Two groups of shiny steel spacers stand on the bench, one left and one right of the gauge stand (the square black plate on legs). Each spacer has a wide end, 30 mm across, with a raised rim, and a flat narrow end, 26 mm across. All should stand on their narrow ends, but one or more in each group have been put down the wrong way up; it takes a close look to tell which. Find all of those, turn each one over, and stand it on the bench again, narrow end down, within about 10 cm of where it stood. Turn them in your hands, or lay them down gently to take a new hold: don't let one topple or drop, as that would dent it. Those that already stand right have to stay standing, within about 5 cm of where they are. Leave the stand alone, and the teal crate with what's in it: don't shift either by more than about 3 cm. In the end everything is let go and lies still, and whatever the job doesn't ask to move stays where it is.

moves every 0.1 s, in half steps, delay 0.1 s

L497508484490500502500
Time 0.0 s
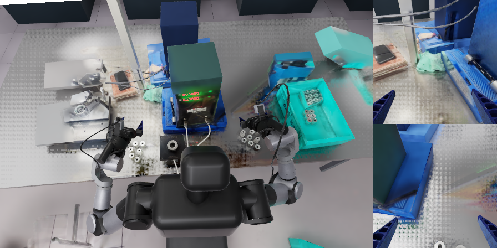C563 R576756395474558577595502530104e607757300 L420754389523525594597498477104e398761264

L495518470480498505500
L487532437460498510500
L482546411445496515500
L479548397439496519500
L481552393435498517500
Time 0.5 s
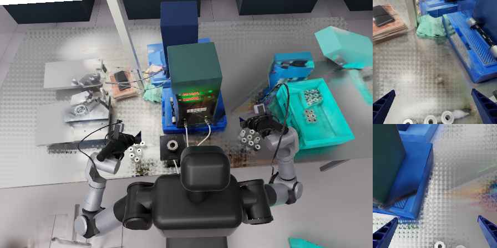C563 R576756395474558577595502530104e607757300 L417763373518557580598497480104e390750263

L480544411445498515500
L481534429457496512500
L488520461474498507500
L495508486490500504500
L498504496
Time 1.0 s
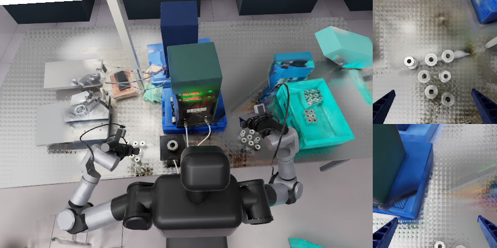C563 R576756395474558577595502530104e607757300 L414772355510585552598500482104e382734267

hold
hold
hold
L508520504500502500460
L516542509498502500460
L531574517496506500460
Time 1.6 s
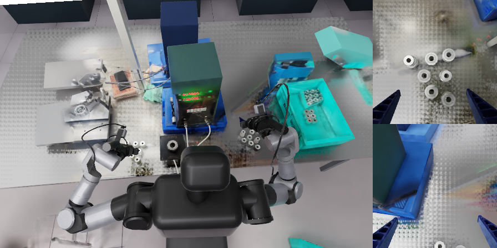C563 R576756395474558577595502530104e607757300 L414775356509585551598500482080e382734267

L539594522496508500472
L535582514494506498485
L527560511496504498495
L512530507
L506510502
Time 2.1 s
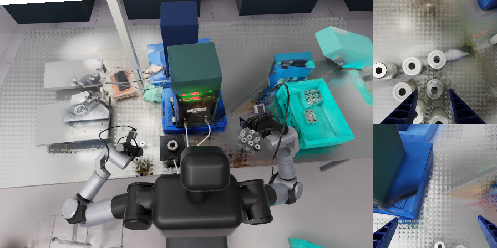C563 R576756395474558577595502530104e607757300 L421793360511587548597500477043e382738272

hold
hold
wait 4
L498514500
L498528500
L498540496
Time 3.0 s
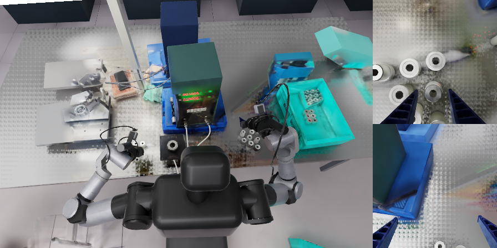C563 R576756395474558577595502530104e607757300 L422795361512586549597500477043e383740272

L498544496
L500536496
L500526496
L500514498498500500472
L500506496498500500472
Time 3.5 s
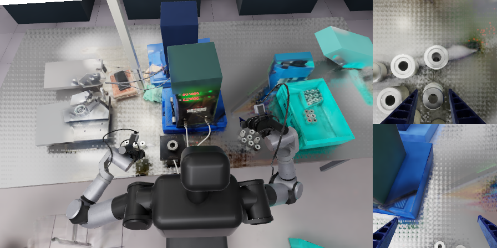C563 R576756395474558577595502530104e607757300 L421803360512587549597499477036e385743270

L500502498500500500484
L500500498500500500486
L500500498500500500486
L500500498500500500486
R480498491502492500500 L500484498
R459498480506482502500 L500466498
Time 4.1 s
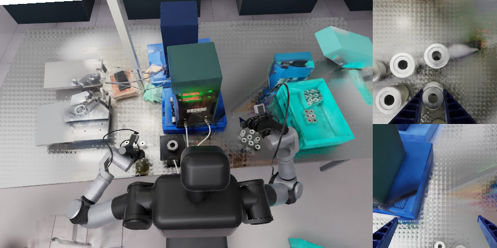C563 R575756394473558577595502531104e607758299 L421803360512587548597499478029e384742271

R414494460512464503481 L500420504
R379492446514452503481 L502388506
R363492442516450503470 L509368518506504498490
R357492445516450503479 L517366521506504494490
R351492449514452503470 L527362531507504488490
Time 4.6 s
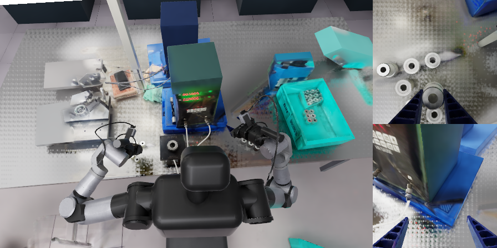C563 R548754383445548568577498564072e602763296 L423781360515587547597496477029e381733276

R352490455514454503479 L534362538509504484490
R350490461512456503489 L538380540511504479490
R350490465512460503500 L540396540509506480490
R351490473512464503500 L540436538509506480490
R351490477510468502500 L540468538509506480490
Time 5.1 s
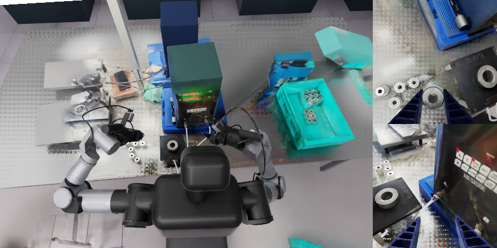C563 R510752373421539547547490588046e592767306 L433752368531580551594482471029e379722287

R349490483508472502500 L543492530505506478490
R349490487506474502500 L542494532505504478490
R350492495504478502500 L531498523503504484490
R350492501506480502500 L521496515504504490490
R370494504504486500500 L510496508
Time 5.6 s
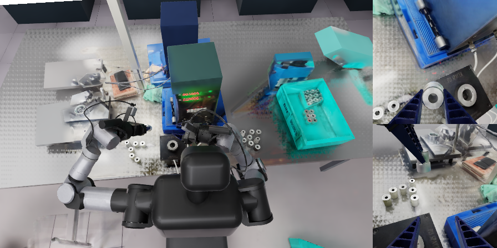C563 R471749371411535531527485595046e572766323 L442750375546572552589468466029e380725291

R390496507502490500500e446462551 L504496504
R434498505e484464539 L502496502
R474504503 L502496502
R492502502 L502496502
Re502492506 L502496502
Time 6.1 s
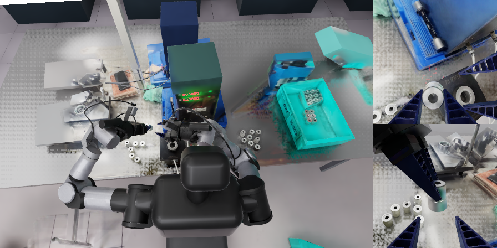C563 R452749372410534526521483596046e561761332 L443750375547571552588467466029e380726291

L500496502
hold
hold
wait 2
R484504507
R469508511
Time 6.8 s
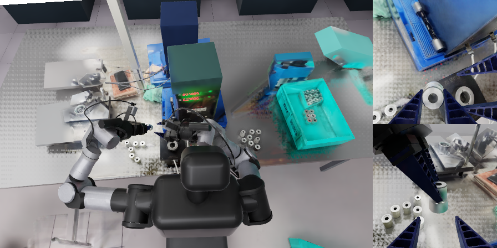C563 R451748372410534526521483596046e561760333 L443749376547571553588467466029e380726291

R457512514
R453514516e485472525
R463512512e497468526
R476512509
R488506505500500498468
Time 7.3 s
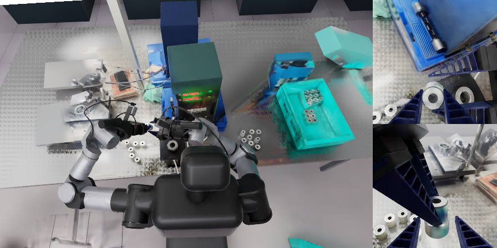C563 R442751376410534526521483596046e558756336 L443749376547571553588467466029e380726291

R494502500500500500468
R498500500500500500481e510486510
R500500500500500500484e510486510
R500500502502500498484
R500500500500500500484
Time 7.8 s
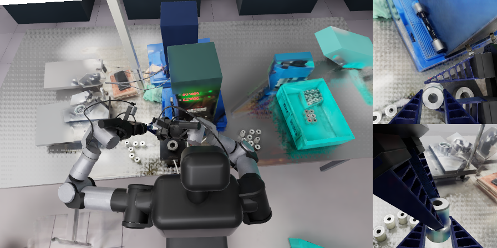C563 R440752376410535526521483596030e558754338 L443749376547571553588467466029e380726291

hold
hold
L502500498500500500514
L502500498500500500514
L498496494500500500510
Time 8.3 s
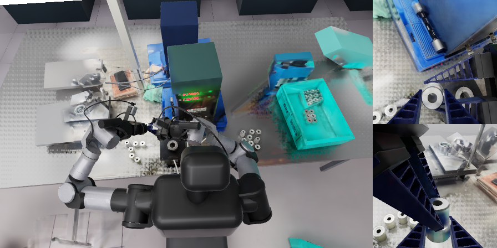C563 R441752376410535526521484596030e558754338 L443749376547571553588467466036e380726291

Re511484512 L492494492
Re515482513 L483484481
L475474469
R500500498524490493490 L475474471
R500500500549482486490 L481480477
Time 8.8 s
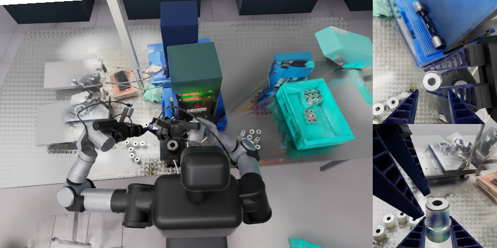C563 R441752376410535525519480596030e560751340 L440745371547571553588467466041e380726288

R500500502579472478490 L489492488
R500500498599462471490 L496498498
R502502498605460469490
R502502498605460469490
R502504498605460469490
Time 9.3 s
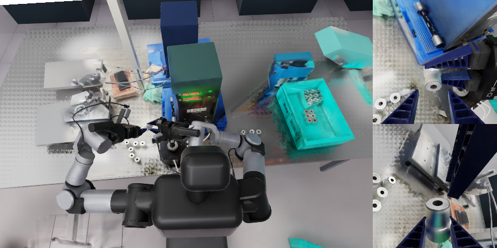C563 R440751376410534526482415549030e566742344 L438743369547570553588467465041e380726287

R502502500605460469490
R504504500605460469490
R504504502605460469490e513398521
R506508504605462467490e503388518
R508508504606462465490
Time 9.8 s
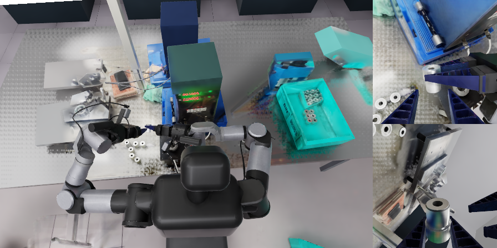C563 R439750376409532526458426447030e570724349 L438743369547571553588467466041e380726287

R510510504604460465490
R510508508605462467490
R511508512583470474490
R513508511561478479490
R513506513531492487490
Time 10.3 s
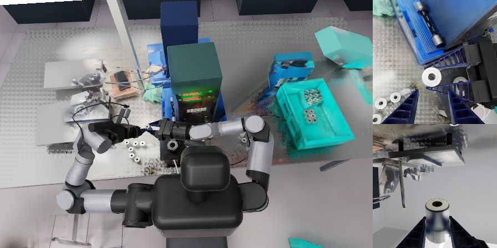C563 R439751375409532525476508403030e567707350 L438743369547571553588467466041e380726287

R511504512506500494490
R510504510
R510504510
R511504512
R511502512
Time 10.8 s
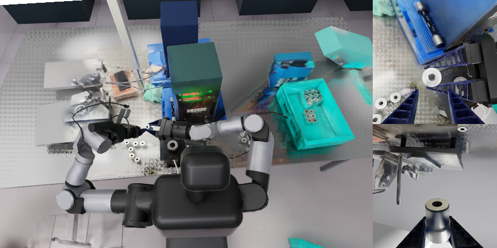C563 R439751375409533525480517404030e566705350 L438743369547571553588467466041e380726287

R506502508
R504502504
R502502502
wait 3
L508514510
L517526521
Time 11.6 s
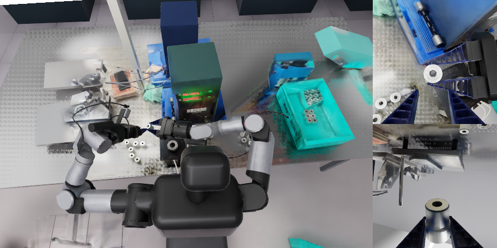C563 R440751376409534526479517404030e567704350 L438743369547571553588467466041e380726287

L525534527
L527538529
L523530521
L517520513
L508508508500500500473
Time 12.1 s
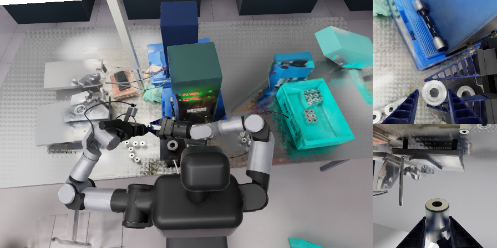C563 R440751376409534526479517404030e567704350 L443751375547571553588467466041e380727290

L504502502500500500473
L500498502500500500484
L500500502500500500485
L500500502500500500485
hold
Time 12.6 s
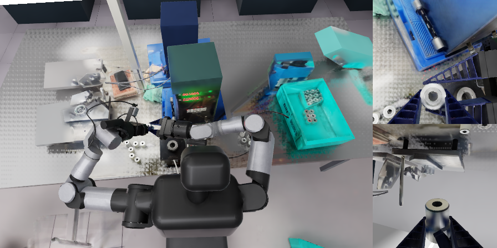C563 R440751376410534526479517404030e567704350 L444752376547571552588467465030e380727291

hold
R502498500500500500516
R502498498500500500516
R510496496500500500513
R518496495
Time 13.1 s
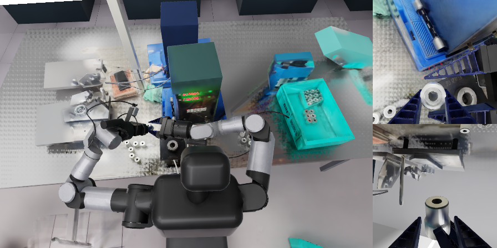C563 R441751376409534526479517404045e568703350 L444752376547571552588467466030e380727291

R540488490e529466489 L496506496500498502490
R555482483e543456482 L492516492500498504490
R545486486 L473548475497496514490
R528494489 L456576464495494522490
R514498493 L446598452491494526490
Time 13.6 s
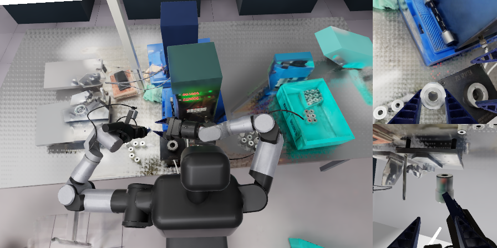C563 R450747374410534526479517404046e575697347 L439759374540575553591474469030e380728287

R506500500 L440606449491492528490
Re490482498 L442606449491492528490
Re488480499 L446602448489494529490
L464576460491496520490
R500504500 L481548473494496510490
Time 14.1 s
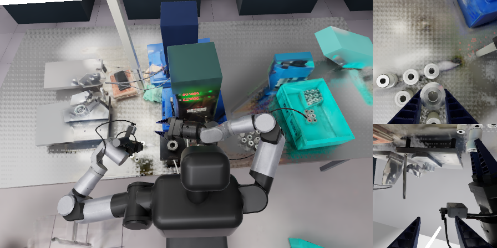C563 R451747373409534526479517404046e575694346 L423784363515586549597497476030e380732276

L493522488
L502508494
L504500498
hold
hold
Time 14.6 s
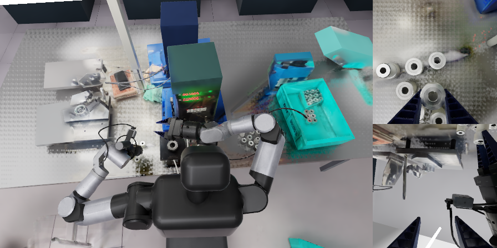C563 R451747373410534526479517404046e575694346 L421789360511587548598500478030e381733274

hold
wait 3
L500510500
L500522500
L500544498
L498556498
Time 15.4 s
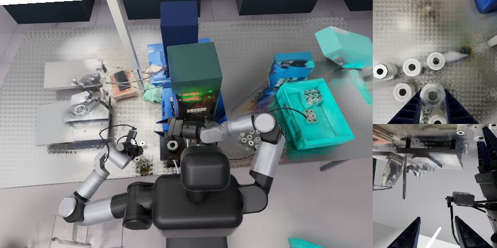C563 R451747373410534526479517404046e575694346 L421792360511586549597500478030e381735273

L500554494
L500548496
L500532498498500500504
L500518498
L500508500500502500490
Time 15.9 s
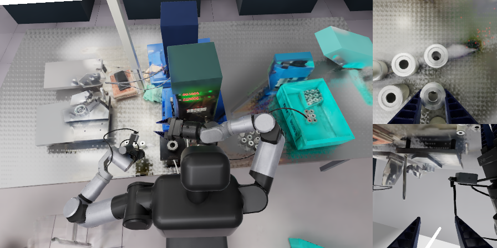C563 R451747373410534526479517404046e575694346 L421802360511587548598500478030e383740271

L500506500
L498504498500500500514
L498504498500500500513
L498504498498500500508
hold
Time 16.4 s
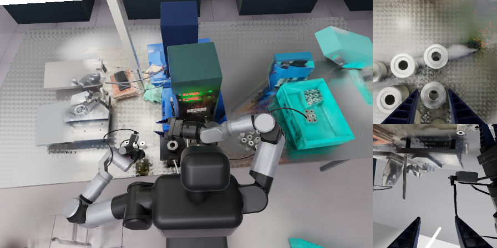C563 R451747373410534526479517404046e575694346 L421803360512587549597500477042e383740271

hold
hold
hold
L500488498
L500472500
L500454504
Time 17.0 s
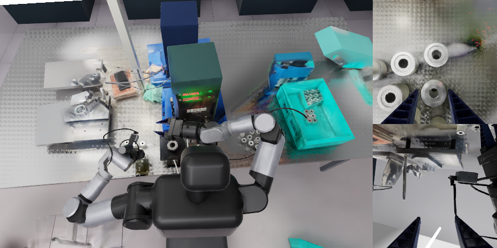C563 R451747373410534526479517404046e575694346 L421802360512587547597499477042e383739272

L498444504
L471454523
L444468541
L419486556
L409496564
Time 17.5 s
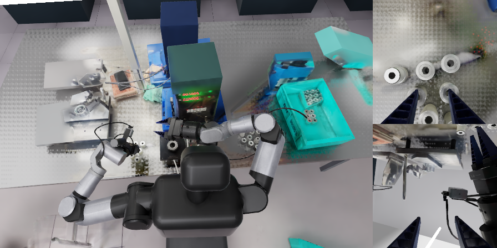C563 R451747373410534526479517404046e575694346 L414792365512587547597499476042e381733274

L430502547
L459504528
L484504511
L494500504
hold
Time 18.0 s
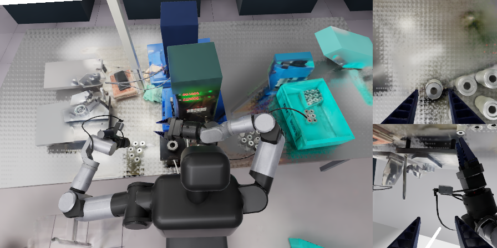C563 R451747373410534526479517404046e575694346 L402793373512587548597500477042e380733278

hold
L502514502
L502528502
L500538500
L500540500
L500532500
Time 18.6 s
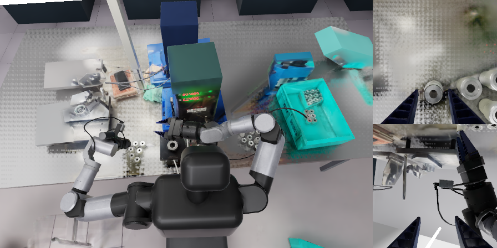C563 R451747373410534526479517404046e575694346 L402799373512587548597500477042e381735278

L500524500
L500512502502500500472
L500504500500500500472
L500500500500500502485
L500500500500500500487
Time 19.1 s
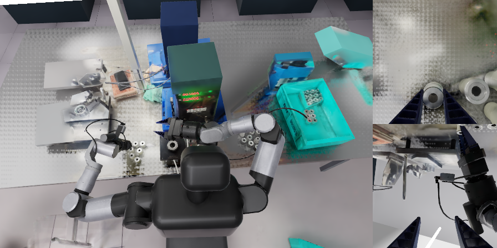C563 R451747373410534526479517404046e575694346 L402803373512587548597500477028e382737278

L500500500500500500487
L500500500500500500487
L500482500
L500464500
L502420504
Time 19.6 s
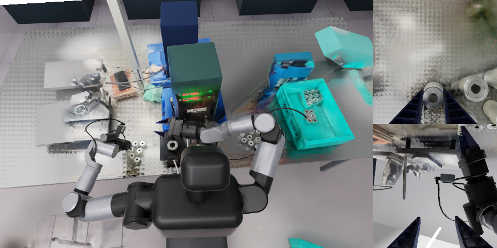C563 R451747373410534526479517404046e575694346 L402801373512587547597499477028e381736278

L502390504
L524370509506502496490
L548368508505504488490
L583364510509508480490
L605362513511508473490
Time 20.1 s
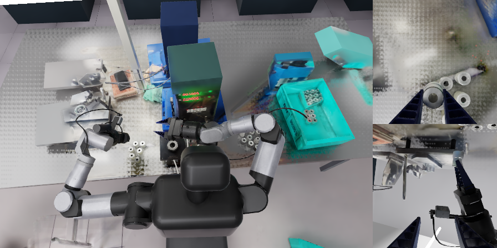C563 R451747373410534526479517404046e575694346 L409773373519586548597492476028e379725281

L619384512511510471490
L619404512513510471490
L606446507509510474490
L592476506509508478490
L556494503505504488490
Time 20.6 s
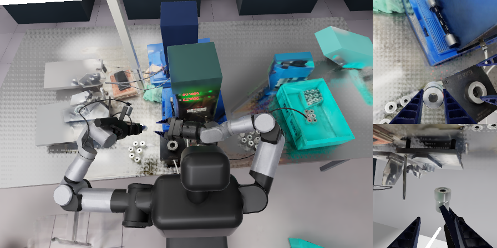C563 R451747373410534526479517404046e575694346 L438750375543574552590470468028e379721288

L526496501502504496490
L508496502
L504496502
L502496504
L500496502
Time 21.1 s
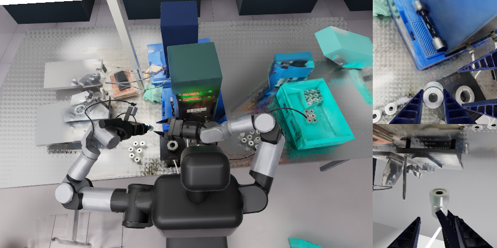C563 R451747373410534526479517404046e574694346 L443750375547571552588467466028e379722290

L500496502
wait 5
R486508503
R470514507
R460520510
R459520514
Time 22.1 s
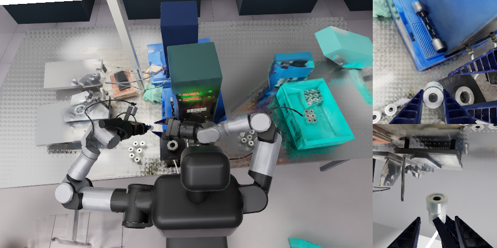C563 R447749374409534526479517404046e571696347 L443749376547571552588467466028e379722290

R467516512
R476510509
R488504505500500500468
R496502502500500500468
R500502502500500500481
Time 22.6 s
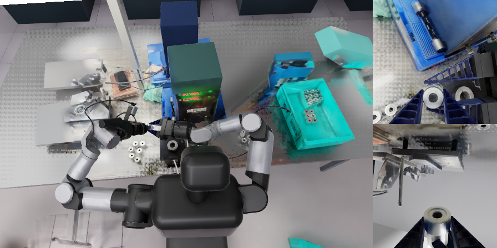C563 R441752376410534526479517404032e564698349 L443749376547571552588467466028e379722290

R500502500500500500485
R500502500500500500485
R500502500500500500484
L500500500500500500515
L500500498500500500515
L496496494500500500511
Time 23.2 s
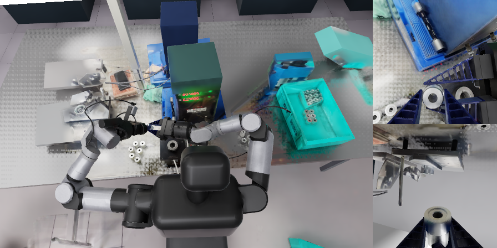C563 R441752376410534526479517404030e564699349 L443749376547571553588467466035e379722290

L494496490
L485484479
L478474467
R500496502474510507490 L479474471
R500498502451520514490 L481480477
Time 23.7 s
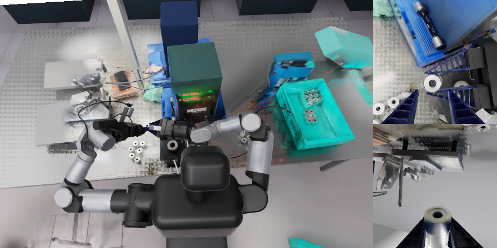C563 R441752376410534526477513403030e564699349 L440744371547571553588467466041e379723287

R502500498423530524490 L489492486
R502500496401538529490 L496500496
R500498498395538531490 L500504498
R498496498395538531490
R500498498393540531490
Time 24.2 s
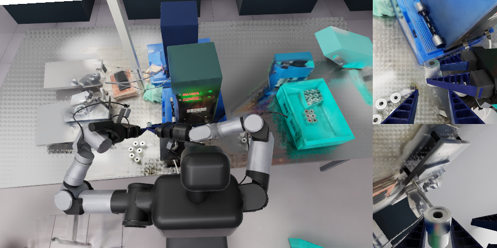C563 R441752376410534526457435437030e566705350 L438742369547571553588467466041e379724285

R500496496395540531490
R500498496395540531490
R498498498395540531490e510540500
R498498496395538531490e508544500
R498496498395540533490
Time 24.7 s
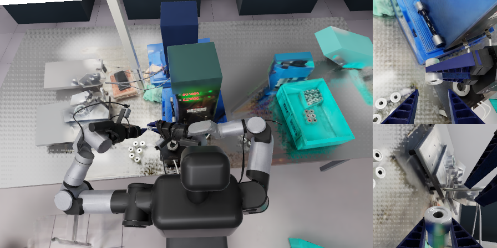C563 R441753376410535526476411539030e568712350 L438743369547571553588467466041e379724285

R498496500395540531490
R498498498393540531490
R498496502417532526490
R498496500439524519490
R500498498468512509490
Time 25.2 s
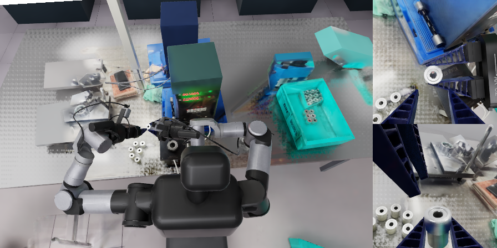C563 R441753376410535526518475595030e569721350 L438743369547571553588467466041e379724285

R498496498494502504490e500516498
Re500512498
R498498496
R498498496
R498498496
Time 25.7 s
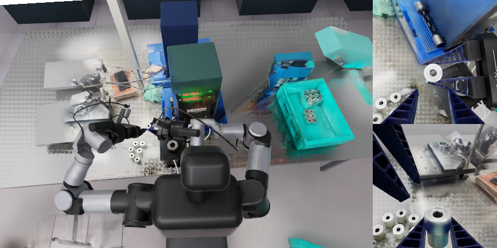C563 R441752376410535526521483596030e569724349 L438743369547571553588467466041e379724286

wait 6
L508514510
L517528521
L525534527
L527536529
L521530521
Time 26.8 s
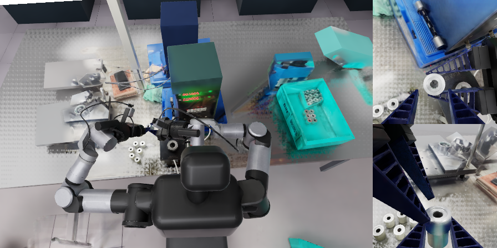C563 R441752376410534526521483596030e569724349 L442749373547571553588467466041e379723287

L515520515
L508508510502500500472
L502502504502500500472
L500498502500500500484
L500498502500500500485
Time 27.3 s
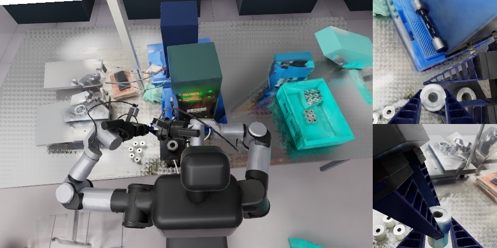C563 R441752376410534526521483596030e569724349 L444753376547571553588467466030e379723289

L500498502500500500485
hold
hold
R502500500500500500516
R502500500500500500517
R508500498500500500512
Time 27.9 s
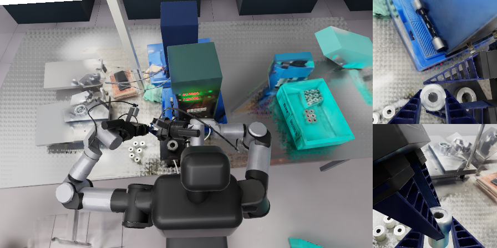C563 R441752375410534526521483596039e570724349 L444753376547571553588467466030e379723290

R514500499
R548498496 L492506498500498502490
R580498492498504498500 L484512499
R620510492494508496500 L454540496497496512490
R646518489492510494500 L426564495495494520490
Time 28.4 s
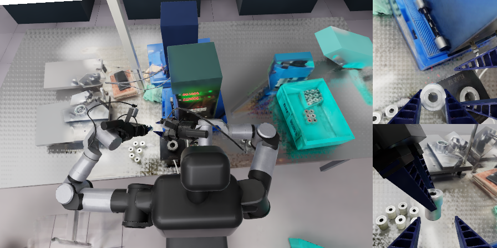C563 R453751374410534527523483596045e581722345 L441755376545572553589469466030e379724288

R658526495492514494500 L406580492493492522490
R656528493490516494500e620480408 L399586491493492524490
R658532495488522491500e607470399 L395590491491492524490
R656528497486526491500 L397590489491492524490
R656528495484528491514 L405584490493492522490
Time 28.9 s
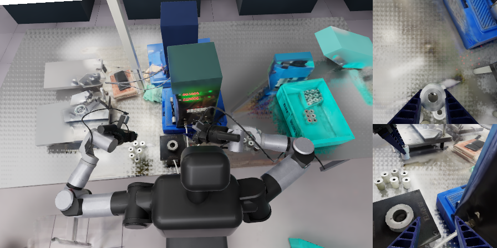C563 R494756373417542537537490593045e611713324 L417775375524583551596489473030e379727281

R658530497483530489514 L417576490493492520490
R658532495479534487520 L448548492495494512490
R660532496477538487514 L476526495496498506490
R660530496477542485520 L490510498
R662530496475544483514 L496504498
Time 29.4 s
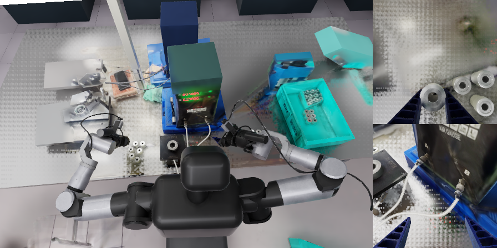C563 R534763373436557551562499578074e621692296 L402788373511587548597500477030e379728279

R660530495473548483507
R664530498473552483500
R660528495471552481500e481458473
R658528495471554479500e484468493
R620520496477542483500
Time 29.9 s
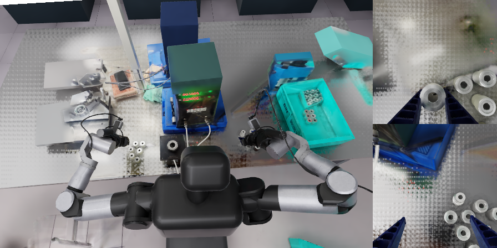C563 R575770371471578555590503543084e618680282 L402789373511587548597500477030e379728278

R584512498483532489500
R542508500492516494500
R514504499
R504502498
R504502498
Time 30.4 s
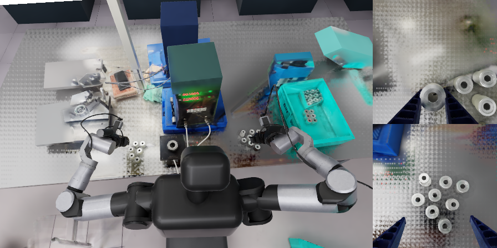C563 R589772371487585551597500526084e618679283 L402789373511587548597500477030e379729278

R504502498
R504502498
R504502498
R504502498
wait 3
L500510500
L500522500
L502542500
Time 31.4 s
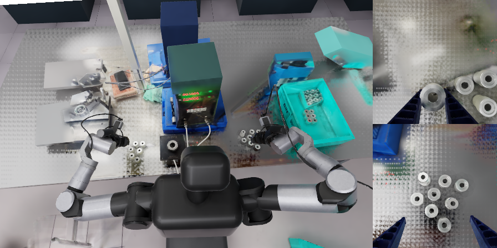C563 R590772371487585551597500525084e618679283 L402790373511587548597500477030e380729278

L500556500
L500554498
L500546500
L498528502500500498504
L500516500500500498490
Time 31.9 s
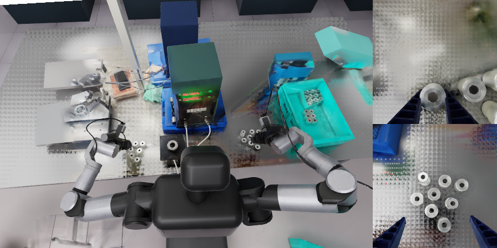C563 R590772371487585551597500525084e618679283 L402801373511587548597500477030e381735278

L500508500500498500493
L500508498500498500493
L502504500500500500512
L500502500500500500512
L500502500500500500508
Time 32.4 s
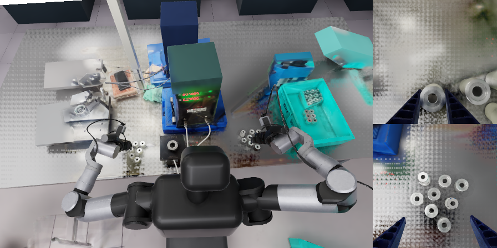C563 R590772371487585551597500525084e618679283 L402803373511587549597500478037e381736278

hold
hold
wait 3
R506520508500492500460 L500486500
R513540515498482500460 L500472500
R523572523496472500472 L500440496
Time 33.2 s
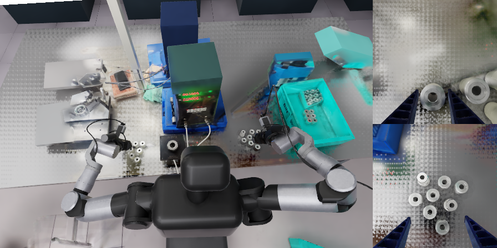C563 R591775372485585550595499530061e618681285 L402802373511587548597500478041e381735277

R532590533496464498491 L500420490
R531580527494472500500 L495412484
R525558521496480500500 L495414474
R515528513500490500500 L495434476
R504510502 L495454482
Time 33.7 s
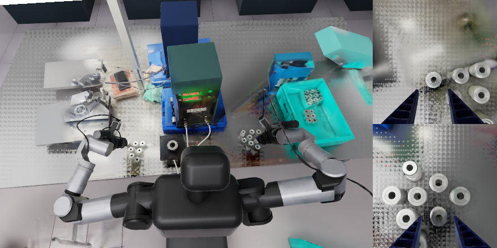C563 R597792378474587542584500553043e622694295 L401782369511587548598500478041e379727275

R498500500 L498478490
L500492498
hold
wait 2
R500514502
R500528502
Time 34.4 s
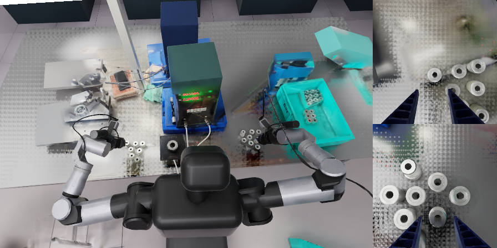C563 R597793378473586542584500554043e623695295 L400778367511587549597500478041e379725273

R500540498
R500542498
R500534498
R500524498
R500514500498500500471
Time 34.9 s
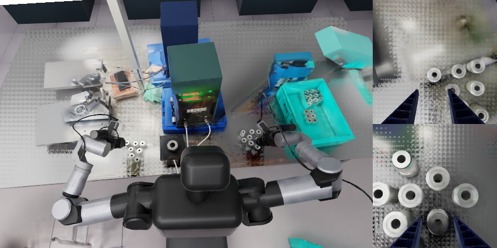C563 R597801378473586542584500554043e623699298 L400778367511587549597500478041e379726273

R500508500498500500471
R500502502500500500484
R498500500500500500487
R498500500500500500487
R498500500500500500487
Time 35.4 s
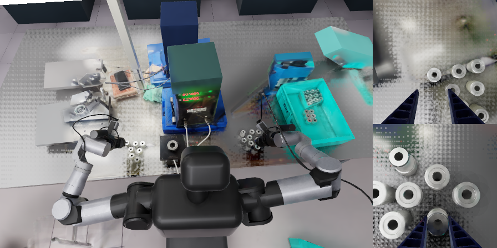C563 R597802378473587542584500554028e623700298 L400778367511587549597500478041e379726273

R500486500 L522496501504508496500
R500472500 L544490504510516494500
R500436504 L592480508520532489500
R498410504 L631474508527544485500
R494394508 L651468509529548483500
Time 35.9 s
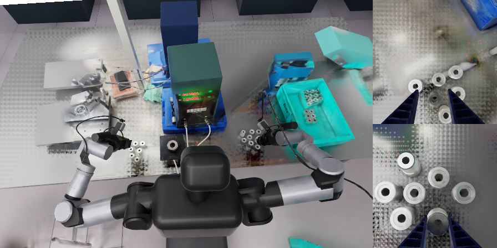C563 R597794378473587541585501553028e623695296 L414775368525580554592498461041e380730272

R488392507502500502490 L657468509529548483500
R464390506502504510490 L659466511527546483505
R444390507505506514490 L659468509525544483505
R428390505505506516490 L659468509523540485500
R422390506503506518490 L658468507521538487500
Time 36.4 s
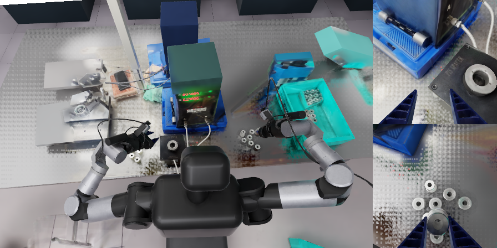C563 R588767378468585543586507550028e620686289 L455767371559560554568500426045e384741280

R418408506503506520490 L658468507522534489500
R418426506503506520490 L658468507520532489500
R420458502503506520490 L660466504518530489500
R418480504503506520490 L657466511516526491500
R420496500501506520490 L657470509514524493500
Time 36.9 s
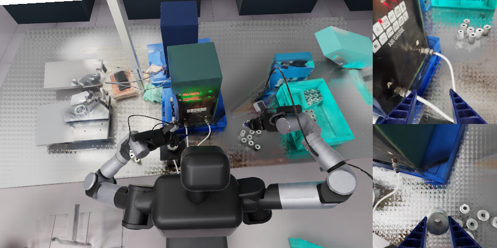C563 R568749379456577547587522544028e620684288 L496759373579544543544509411045e396751304

R424496502503506518490 L657470509512522493500
R450498500501504512490 L655470509510518496500
R468498500500500508490 L653472511508514496500
R486498501 L629478508504510498500
R496498500 L600484507502506500500
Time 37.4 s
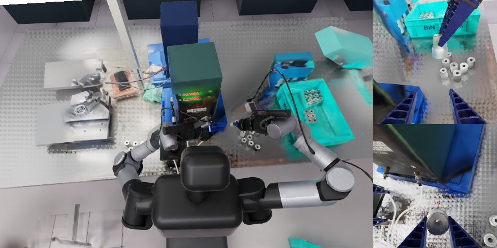C563 R554749380449571549585533541028e620685290 L536750375588535533530515406045e422756327

L554492507
L520500503
L504502506
hold
L500502502
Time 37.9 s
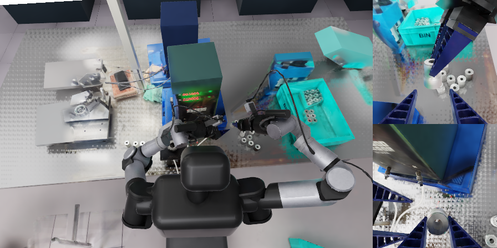C563 R554749379449571549585533541028e620685290 L546748375588535531527516405045e432754332

hold
hold
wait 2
L514508507
L529514513
L539518516
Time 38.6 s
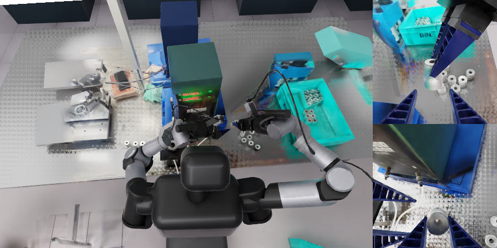C563 R554749380449571549585533541028e620685290 L548749377588535532528516405045e434755332

L543520518
L535516514
L524510509
L512504505502500500469
L504502502500500500469e492488506
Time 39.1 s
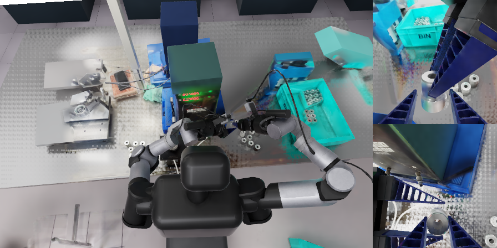C563 R554749380449571549585533541028e620685290 L556753380588535532528516405039e441755334

L500502502500500500481e488488507
L500502500500500500485
L500502500500500500484
L500502500500500500484
R498500498500500500515
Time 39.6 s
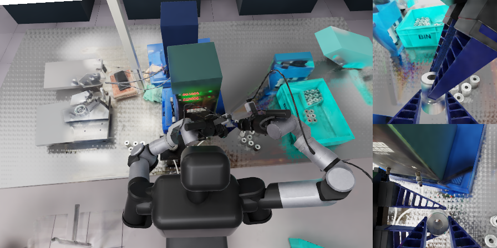C563 R554749380449571549585533541028e620685290 L557753380588535532528516405031e440753334

R500500498500500500515
R504498496500500498511
R506496492
R515484481
R525474471 Le490490506
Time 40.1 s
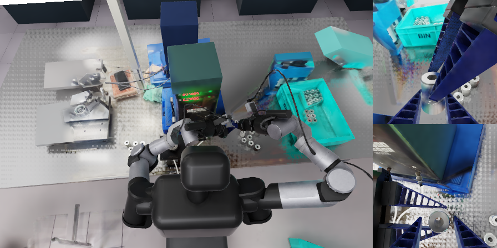C563 R555747378449571549585532541042e620684289 L557754380588535532528516405031e440753335

R527476475 L498498500524508509490e482478511
R519482479 L500498498547518518490
R511492487 L502496496575530526490
R504500496 L502498498598540535490
L502500496604542539490
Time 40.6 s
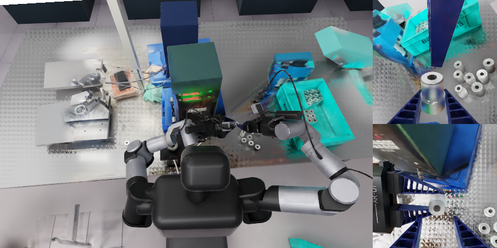C563 R559742374450571550585532541042e618679281 L556753380588535533507559419031e436747338

L500500498604540537490
L500500496602540537490e479438519
L500502496602540539490
L502500496604540539490
L500502496602540539490
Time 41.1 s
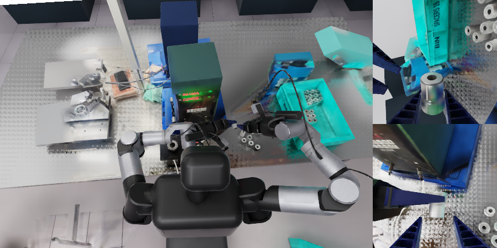C563 R559742374450571550585532541042e618679281 L557752381588534533461592509031e430731343

L498502496602542539490e503394516
L496504500604542541490
L494508504602538541490
L496504504604538539490
L496502504582530530490
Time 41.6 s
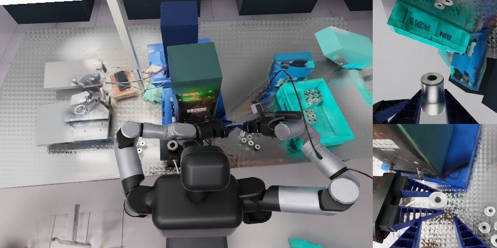C563 R559742374450571549585532541042e618679281 L557752379589533532459522589031e432710345

L494504506559522523490
L496502506531512513490
L496502506508502504490
L496500504
L496500504
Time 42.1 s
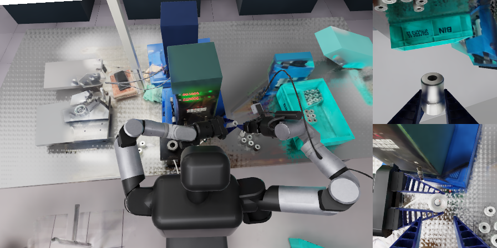C563 R559743374450571549585532541042e618679281 L557752379589533532472484595031e434703345

hold
hold
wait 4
R490514508
R481526519
R473534523
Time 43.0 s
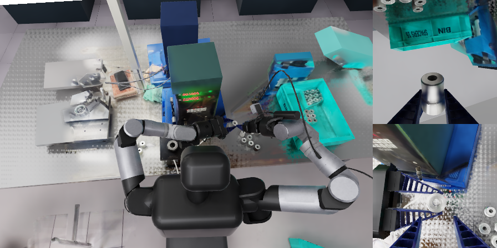C563 R558745375450571549586532540042e618681283 L557752380589533532472484594031e434703345

R471536525
R475528519
R483518515
R490508508502500502472
R496500504502500502472
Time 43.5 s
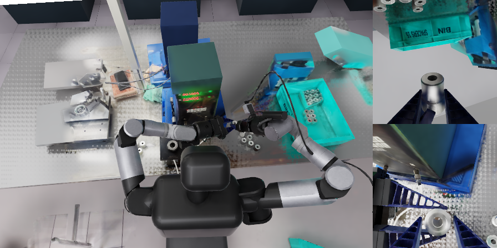C563 R553752380450571549585532541036e621687292 L557752380589533532472484594031e434703345

R500498502500500500484
R500498502500500500484
R500498500500500500484
hold
hold
L500500498500500500516
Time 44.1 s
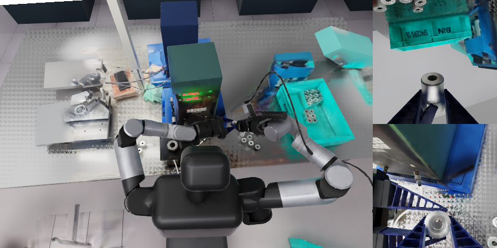C563 R553752380450571549585532541030e621687292 L557753380589533532472484594031e434703345

L500500498500500500516
L490498494500500500512
L482496491e492472492
R508506502500500498490 L463488486e475462487
R516512501500498496490 L447484478
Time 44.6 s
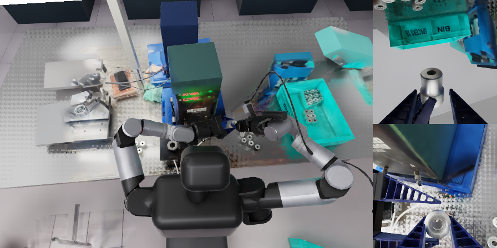C563 R553752380450571549585532541030e621687292 L554751379589533533471484594045e432700344

R550540500499496488490 L455488482
R578564498499494482490 L473494483
R596580497497494478490 L490500490e498478492
R604584497497494476490 L498502494e508478496
R608588497497494474490 L500504496
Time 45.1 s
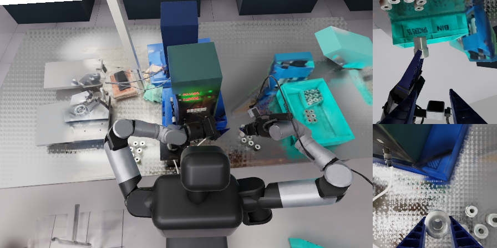C563 R569766379457578546586519547030e621687292 L546748376589533533471484594045e426695341

R606590495497492474490 L500504496
R598584495499492476490 L500504498
R592578496499494478490 L500504498
R562552497497496486490 L500504498
R534528498498498494490
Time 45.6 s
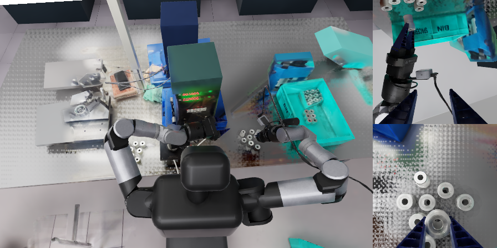C563 R594786378472586542585501553030e622691294 L546748376589533533471483594045e426694341

R514512501
R504506500
hold
hold
R500512500
R500524500
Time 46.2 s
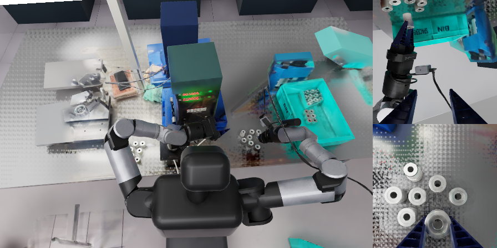C563 R597789379473587542584500554030e622693295 L546748376589533533471483594045e426694341

R502544498
R502554500
R500554498
R502546498
R502530498
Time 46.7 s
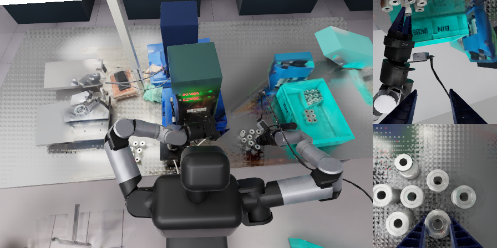C563 R597800379473587542584500554030e623698297 L546748376589533533471483594045e426694341

R502516498
R502506500
R502506500
R500504500500502500514
R500504500500500500512
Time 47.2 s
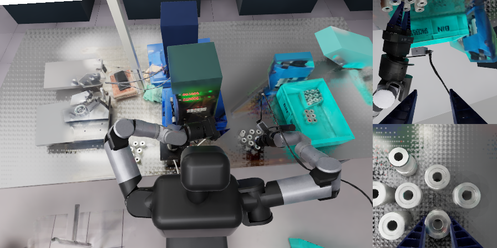C563 R597803379473587542584500554031e623700298 L546748376589533533471483594045e426694341

R500504498500500500509
R500504498
R500504496
R500502496
hold
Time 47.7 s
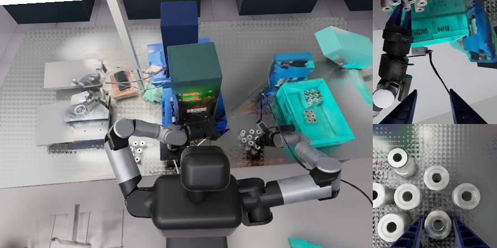C563 R597803379473586542585500553041e623700298 L546748376589533533471483594045e426694341

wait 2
R500488500
R500472500
R498454504
R496446504
R477458517500516500500
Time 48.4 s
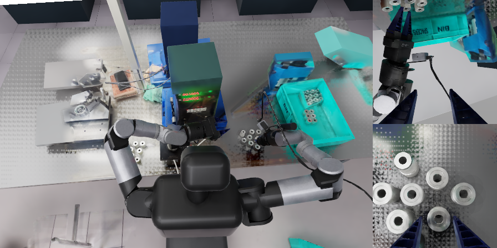C563 R597797378473587542585500553041e623698297 L546748376589533533471483594045e426694341

R471478519500520500500
R453482524502522500500
R467486520502520500500
R449492524502522502500
R457498524500528500500
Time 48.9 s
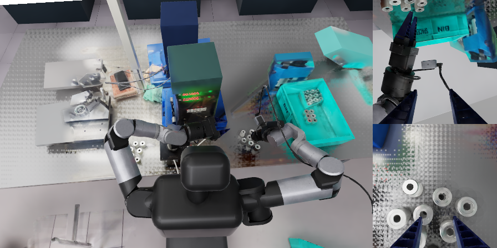C563 R591792383484587546594500534041e622698299 L546748376589533533471483594045e426694341

R433496533502534502500
R451494528502528500500
R453498522502518500500
R467502524502524500500
R471502513500512502500
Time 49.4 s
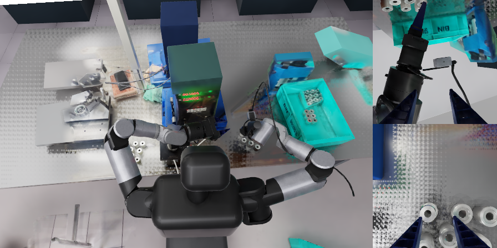C563 R580793389497587549600499507041e621706309 L546748376589533533471483594045e426694341

R488496507
R500496504
R498498502
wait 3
R498512502
R498526502
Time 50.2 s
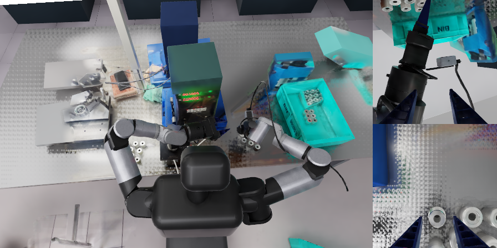C563 R577793390498587550600500504041e619709312 L546748376589533533471483594045e426694341

R502542496
R502546496
R502536496
R502526498
R502514500500500500473
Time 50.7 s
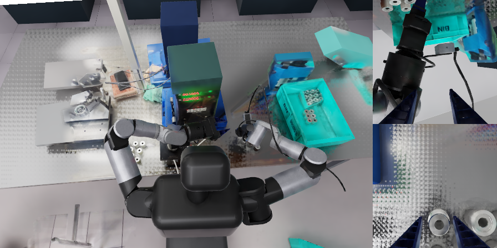C563 R577801390498587550600500505041e619714313 L546748376589533533471483594045e426694341

R502508498500500500473
R502502498500502500484
R502504496500502500487
R502504496498500500487
R502504496498500500487
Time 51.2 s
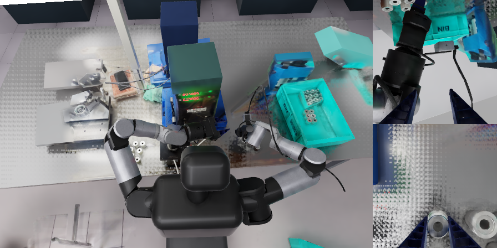C563 R577802391498586550600500504027e619714313 L546748376589533533471483594045e426694341

R502502498
R502502498
R502502498
R502502498
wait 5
R502484498
R502466498
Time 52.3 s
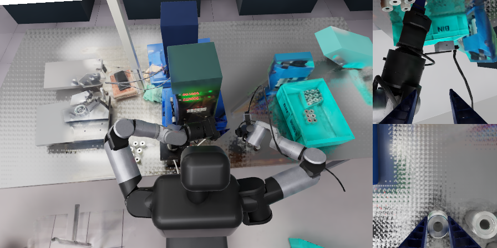C563 R577802390498587549600500504027e619713313 L546748376589533533471483594045e426694341

R498418506
R493380512506498500490
R472360507511488512490
R450360494513478521490
R431356483517468531490
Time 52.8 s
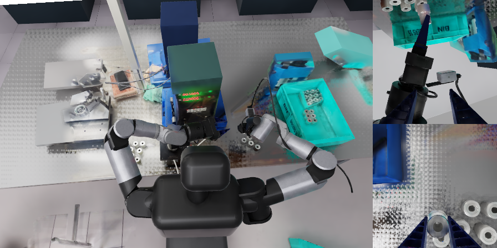C563 R574780387491587549599506509027e620702307 L546748376589533533471483594045e426694341

R411358472518460539490
R423378476518466535490
R435400479515472529490
R461440490511484518490
R486468505506494508490
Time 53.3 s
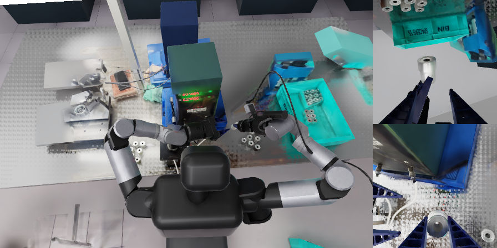C563 R555752379452573549587531539027e621686291 L546748376589533533471483594045e426694341

R496486504
R498488506
R498492506
R498490506
R498490506
R498492506
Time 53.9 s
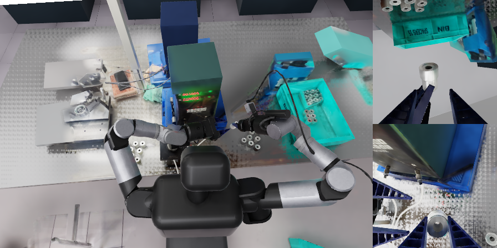C563 R554750379449571548585533541027e620686291 L546748376589533533471483594045e426694341

R498496504
hold
hold
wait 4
L516506503
L530510509
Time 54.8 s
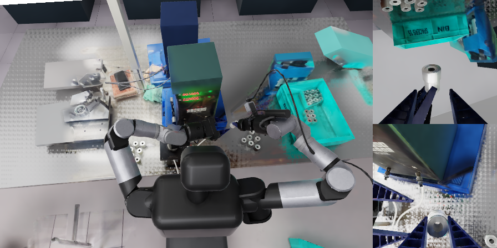C563 R554749380449571549585533541027e620686291 L547749376589533532472483594045e427694341

L539512516
L543512520
L535510516
L525504515
L513500511500498500469
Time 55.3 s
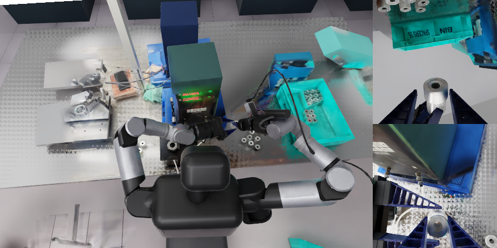C563 R554749380449571549585533541027e620686291 L556752378589534532472483595045e436697344

L504498506500498500469
L500498504500500500482
L502498502500500500485
L502498502500500500485
L500498500500500500485
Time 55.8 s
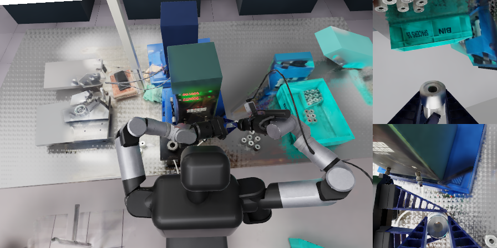C563 R554749380449571549585533541027e620686291 L557752379588534532472484594030e438697344

L500498500
hold
R500498498500500500516
R502498498500500500516
R506498496500500498511
R510496494
R517486479
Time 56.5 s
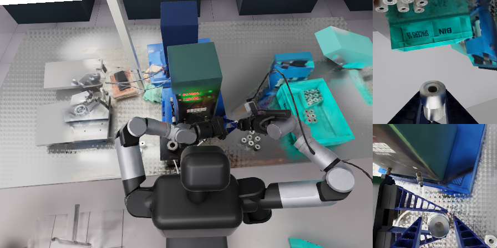C563 R554748379449571549585532541042e620685289 L557753379588534532472484595030e438697344

R527478469
R529482471 L500498502476490491490
R523486477 L500498502453482482490
R513494487 L500500498425472472490
R506500496 L500502498402462465490
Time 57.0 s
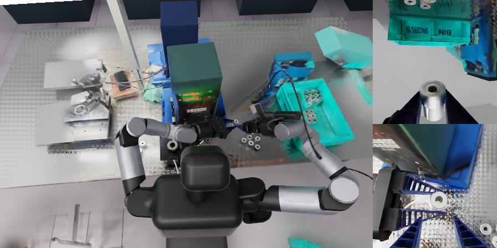C563 R559743374449571549585532542042e618680281 L557752380588534533462511592030e437699345

R502504496 L502500496398460463490
R502504498 L500500498398460461490
R504504498 L500500498398460461490
R504504498 L500500498398462463490
L502498496398462461490
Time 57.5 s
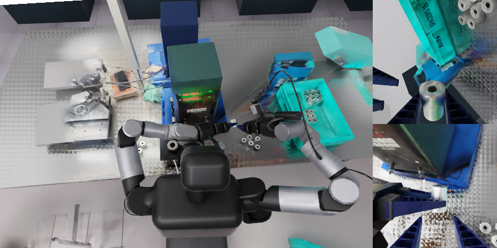C563 R559743373449571549585532541042e618680281 L557753380588535533457588521030e433707345

L500498498398460461490e488548501
L502500498398460463490
L504496496396462461490
L502496500398460461490
L500498504398458461490e496564494
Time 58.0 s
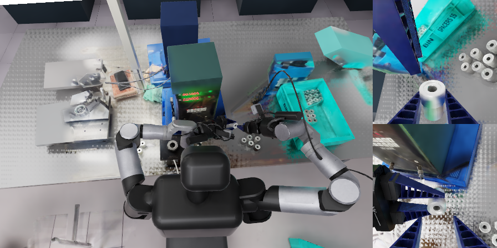C563 R559743373450571549585532541042e618680281 L557753379588535532500568426030e431717345

L502500500418468468490e498560492
L500498502439476477490
L500498502469488487490
L502498500494498496490
hold
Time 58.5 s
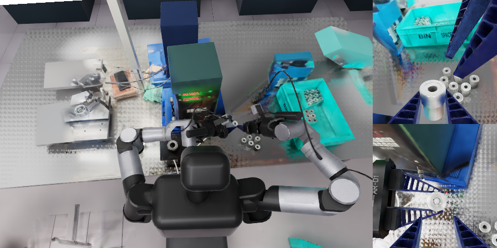C563 R559743373450571549585532541042e618680281 L557753379588535532528516406030e431726344

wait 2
R490512510
R481524519
R471532523
R469536525
R473528519
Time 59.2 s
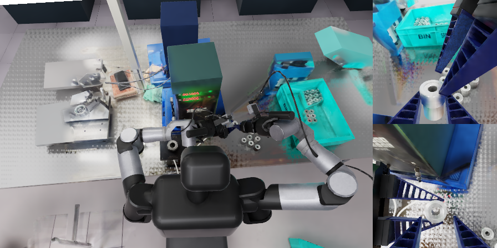C563 R556749377450571549586532541042e620683287 L557753379588535532528516405030e431727344

R481518513
R490508508502500502472
R494502504500500502472
R498500500500500500484
R498500500500500500484
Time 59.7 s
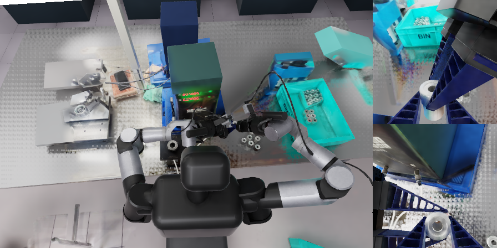C563 R553752380450571549585532541030e621687292 L557753379588535532528516405030e431727344

R498498500500500500484
hold
L498498500500500500517
L498498500500500500517
L490496498500500500512
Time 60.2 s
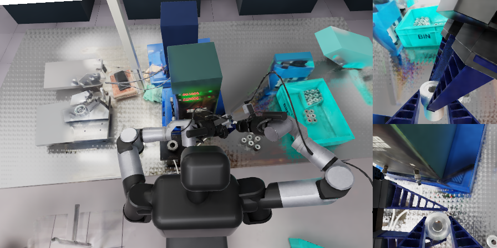C563 R553752379450571549585532541030e621687292 L557753379588535532528516405039e430726344

L482496493
R506508504500502498490 L461488486
R512516507500506496490 L445482479
R533550514495514486490 L455486482
R551580522491522478490 L473494485
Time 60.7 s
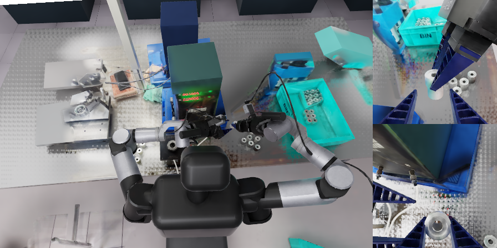C563 R555755381454573551588529537030e621688293 L549749377588535532528517406046e423724342

R561600523489526472490 L486500493
R569608527491530470490 L494502498
R567606527491528472490
R565600523489526472490
R545570516491520480490
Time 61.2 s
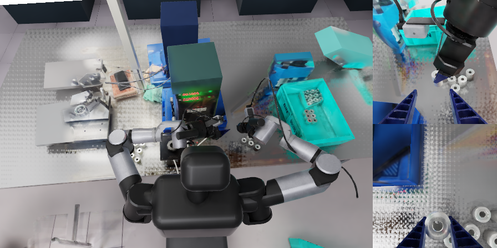C563 R572781388488585552599507512030e621701305 L546748376588535532528517405046e420723341

R526542509495512488490
R514516507500506494490
R506506502
hold
hold
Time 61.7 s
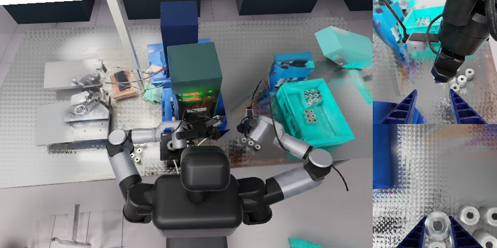C563 R577788390498587550600500504030e620708311 L546749375588535532528516405046e420723341

hold
R502510500
R500522500
R500540498
R500552498
R500552496
R500546496
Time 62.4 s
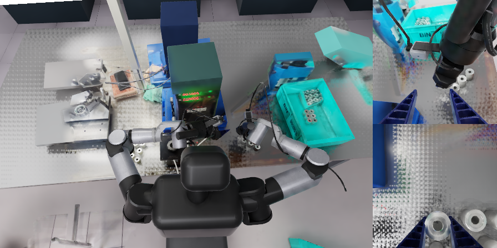C563 R577796391499586550600499504030e619712313 L546749375588535532528516405046e420723341

R502530498
R502518496
R500508498
R500506498
R500504500498500500514
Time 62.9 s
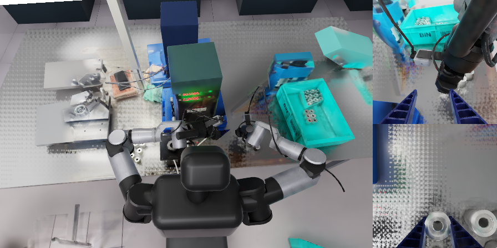C563 R577802390499587550600499504030e619715313 L546749375588535532528516405046e420723341

R500504500498500500512
R500502498500500502509
hold
R502502498
hold
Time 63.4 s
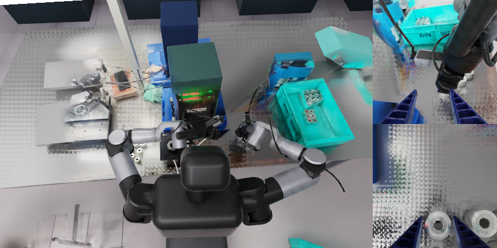C563 R577802390498587550600500504041e619714313 L546749375588535532528516405046e420723341

hold
R500486500
R500470500
R502440498
R500422492
R499412484
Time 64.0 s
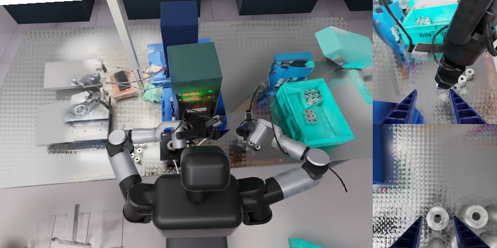C563 R577794389498587549600500503041e620710311 L546749375588535532528516405046e420723341

R499412474
R501432478
R499454484
R500480490
R500492498
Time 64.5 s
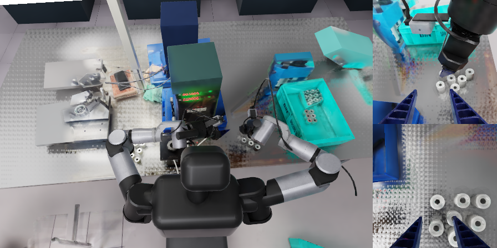C563 R578778384498587550600500504041e621700305 L546749375588535532528516405046e420723341

hold
hold
hold
hold
hold
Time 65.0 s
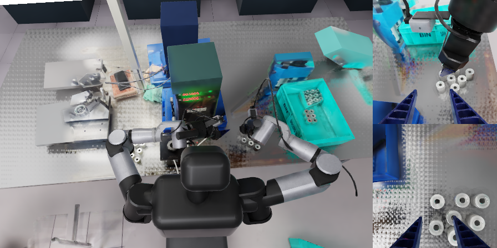C563 R578777384498587550600500504041e621699305 L546749375588535532528516405046e420723341

hold
hold
hold
hold
hold
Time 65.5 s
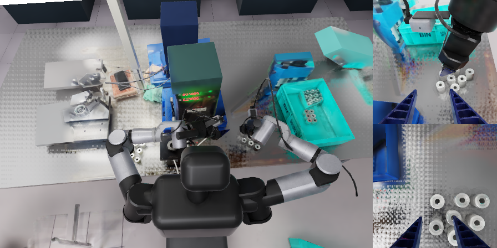C563 R578777384498587550600500504041e621699305 L546749375588535532528516405046e420723341

hold
hold
hold
hold
hold
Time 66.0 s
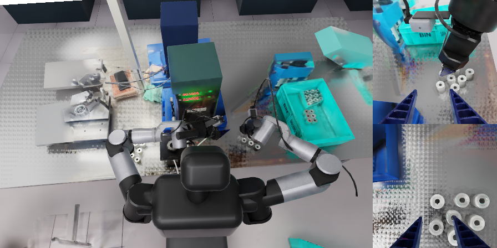C563 R578777384498587550600500504041e621699305 L546749375588535532528516405046e420723341

done
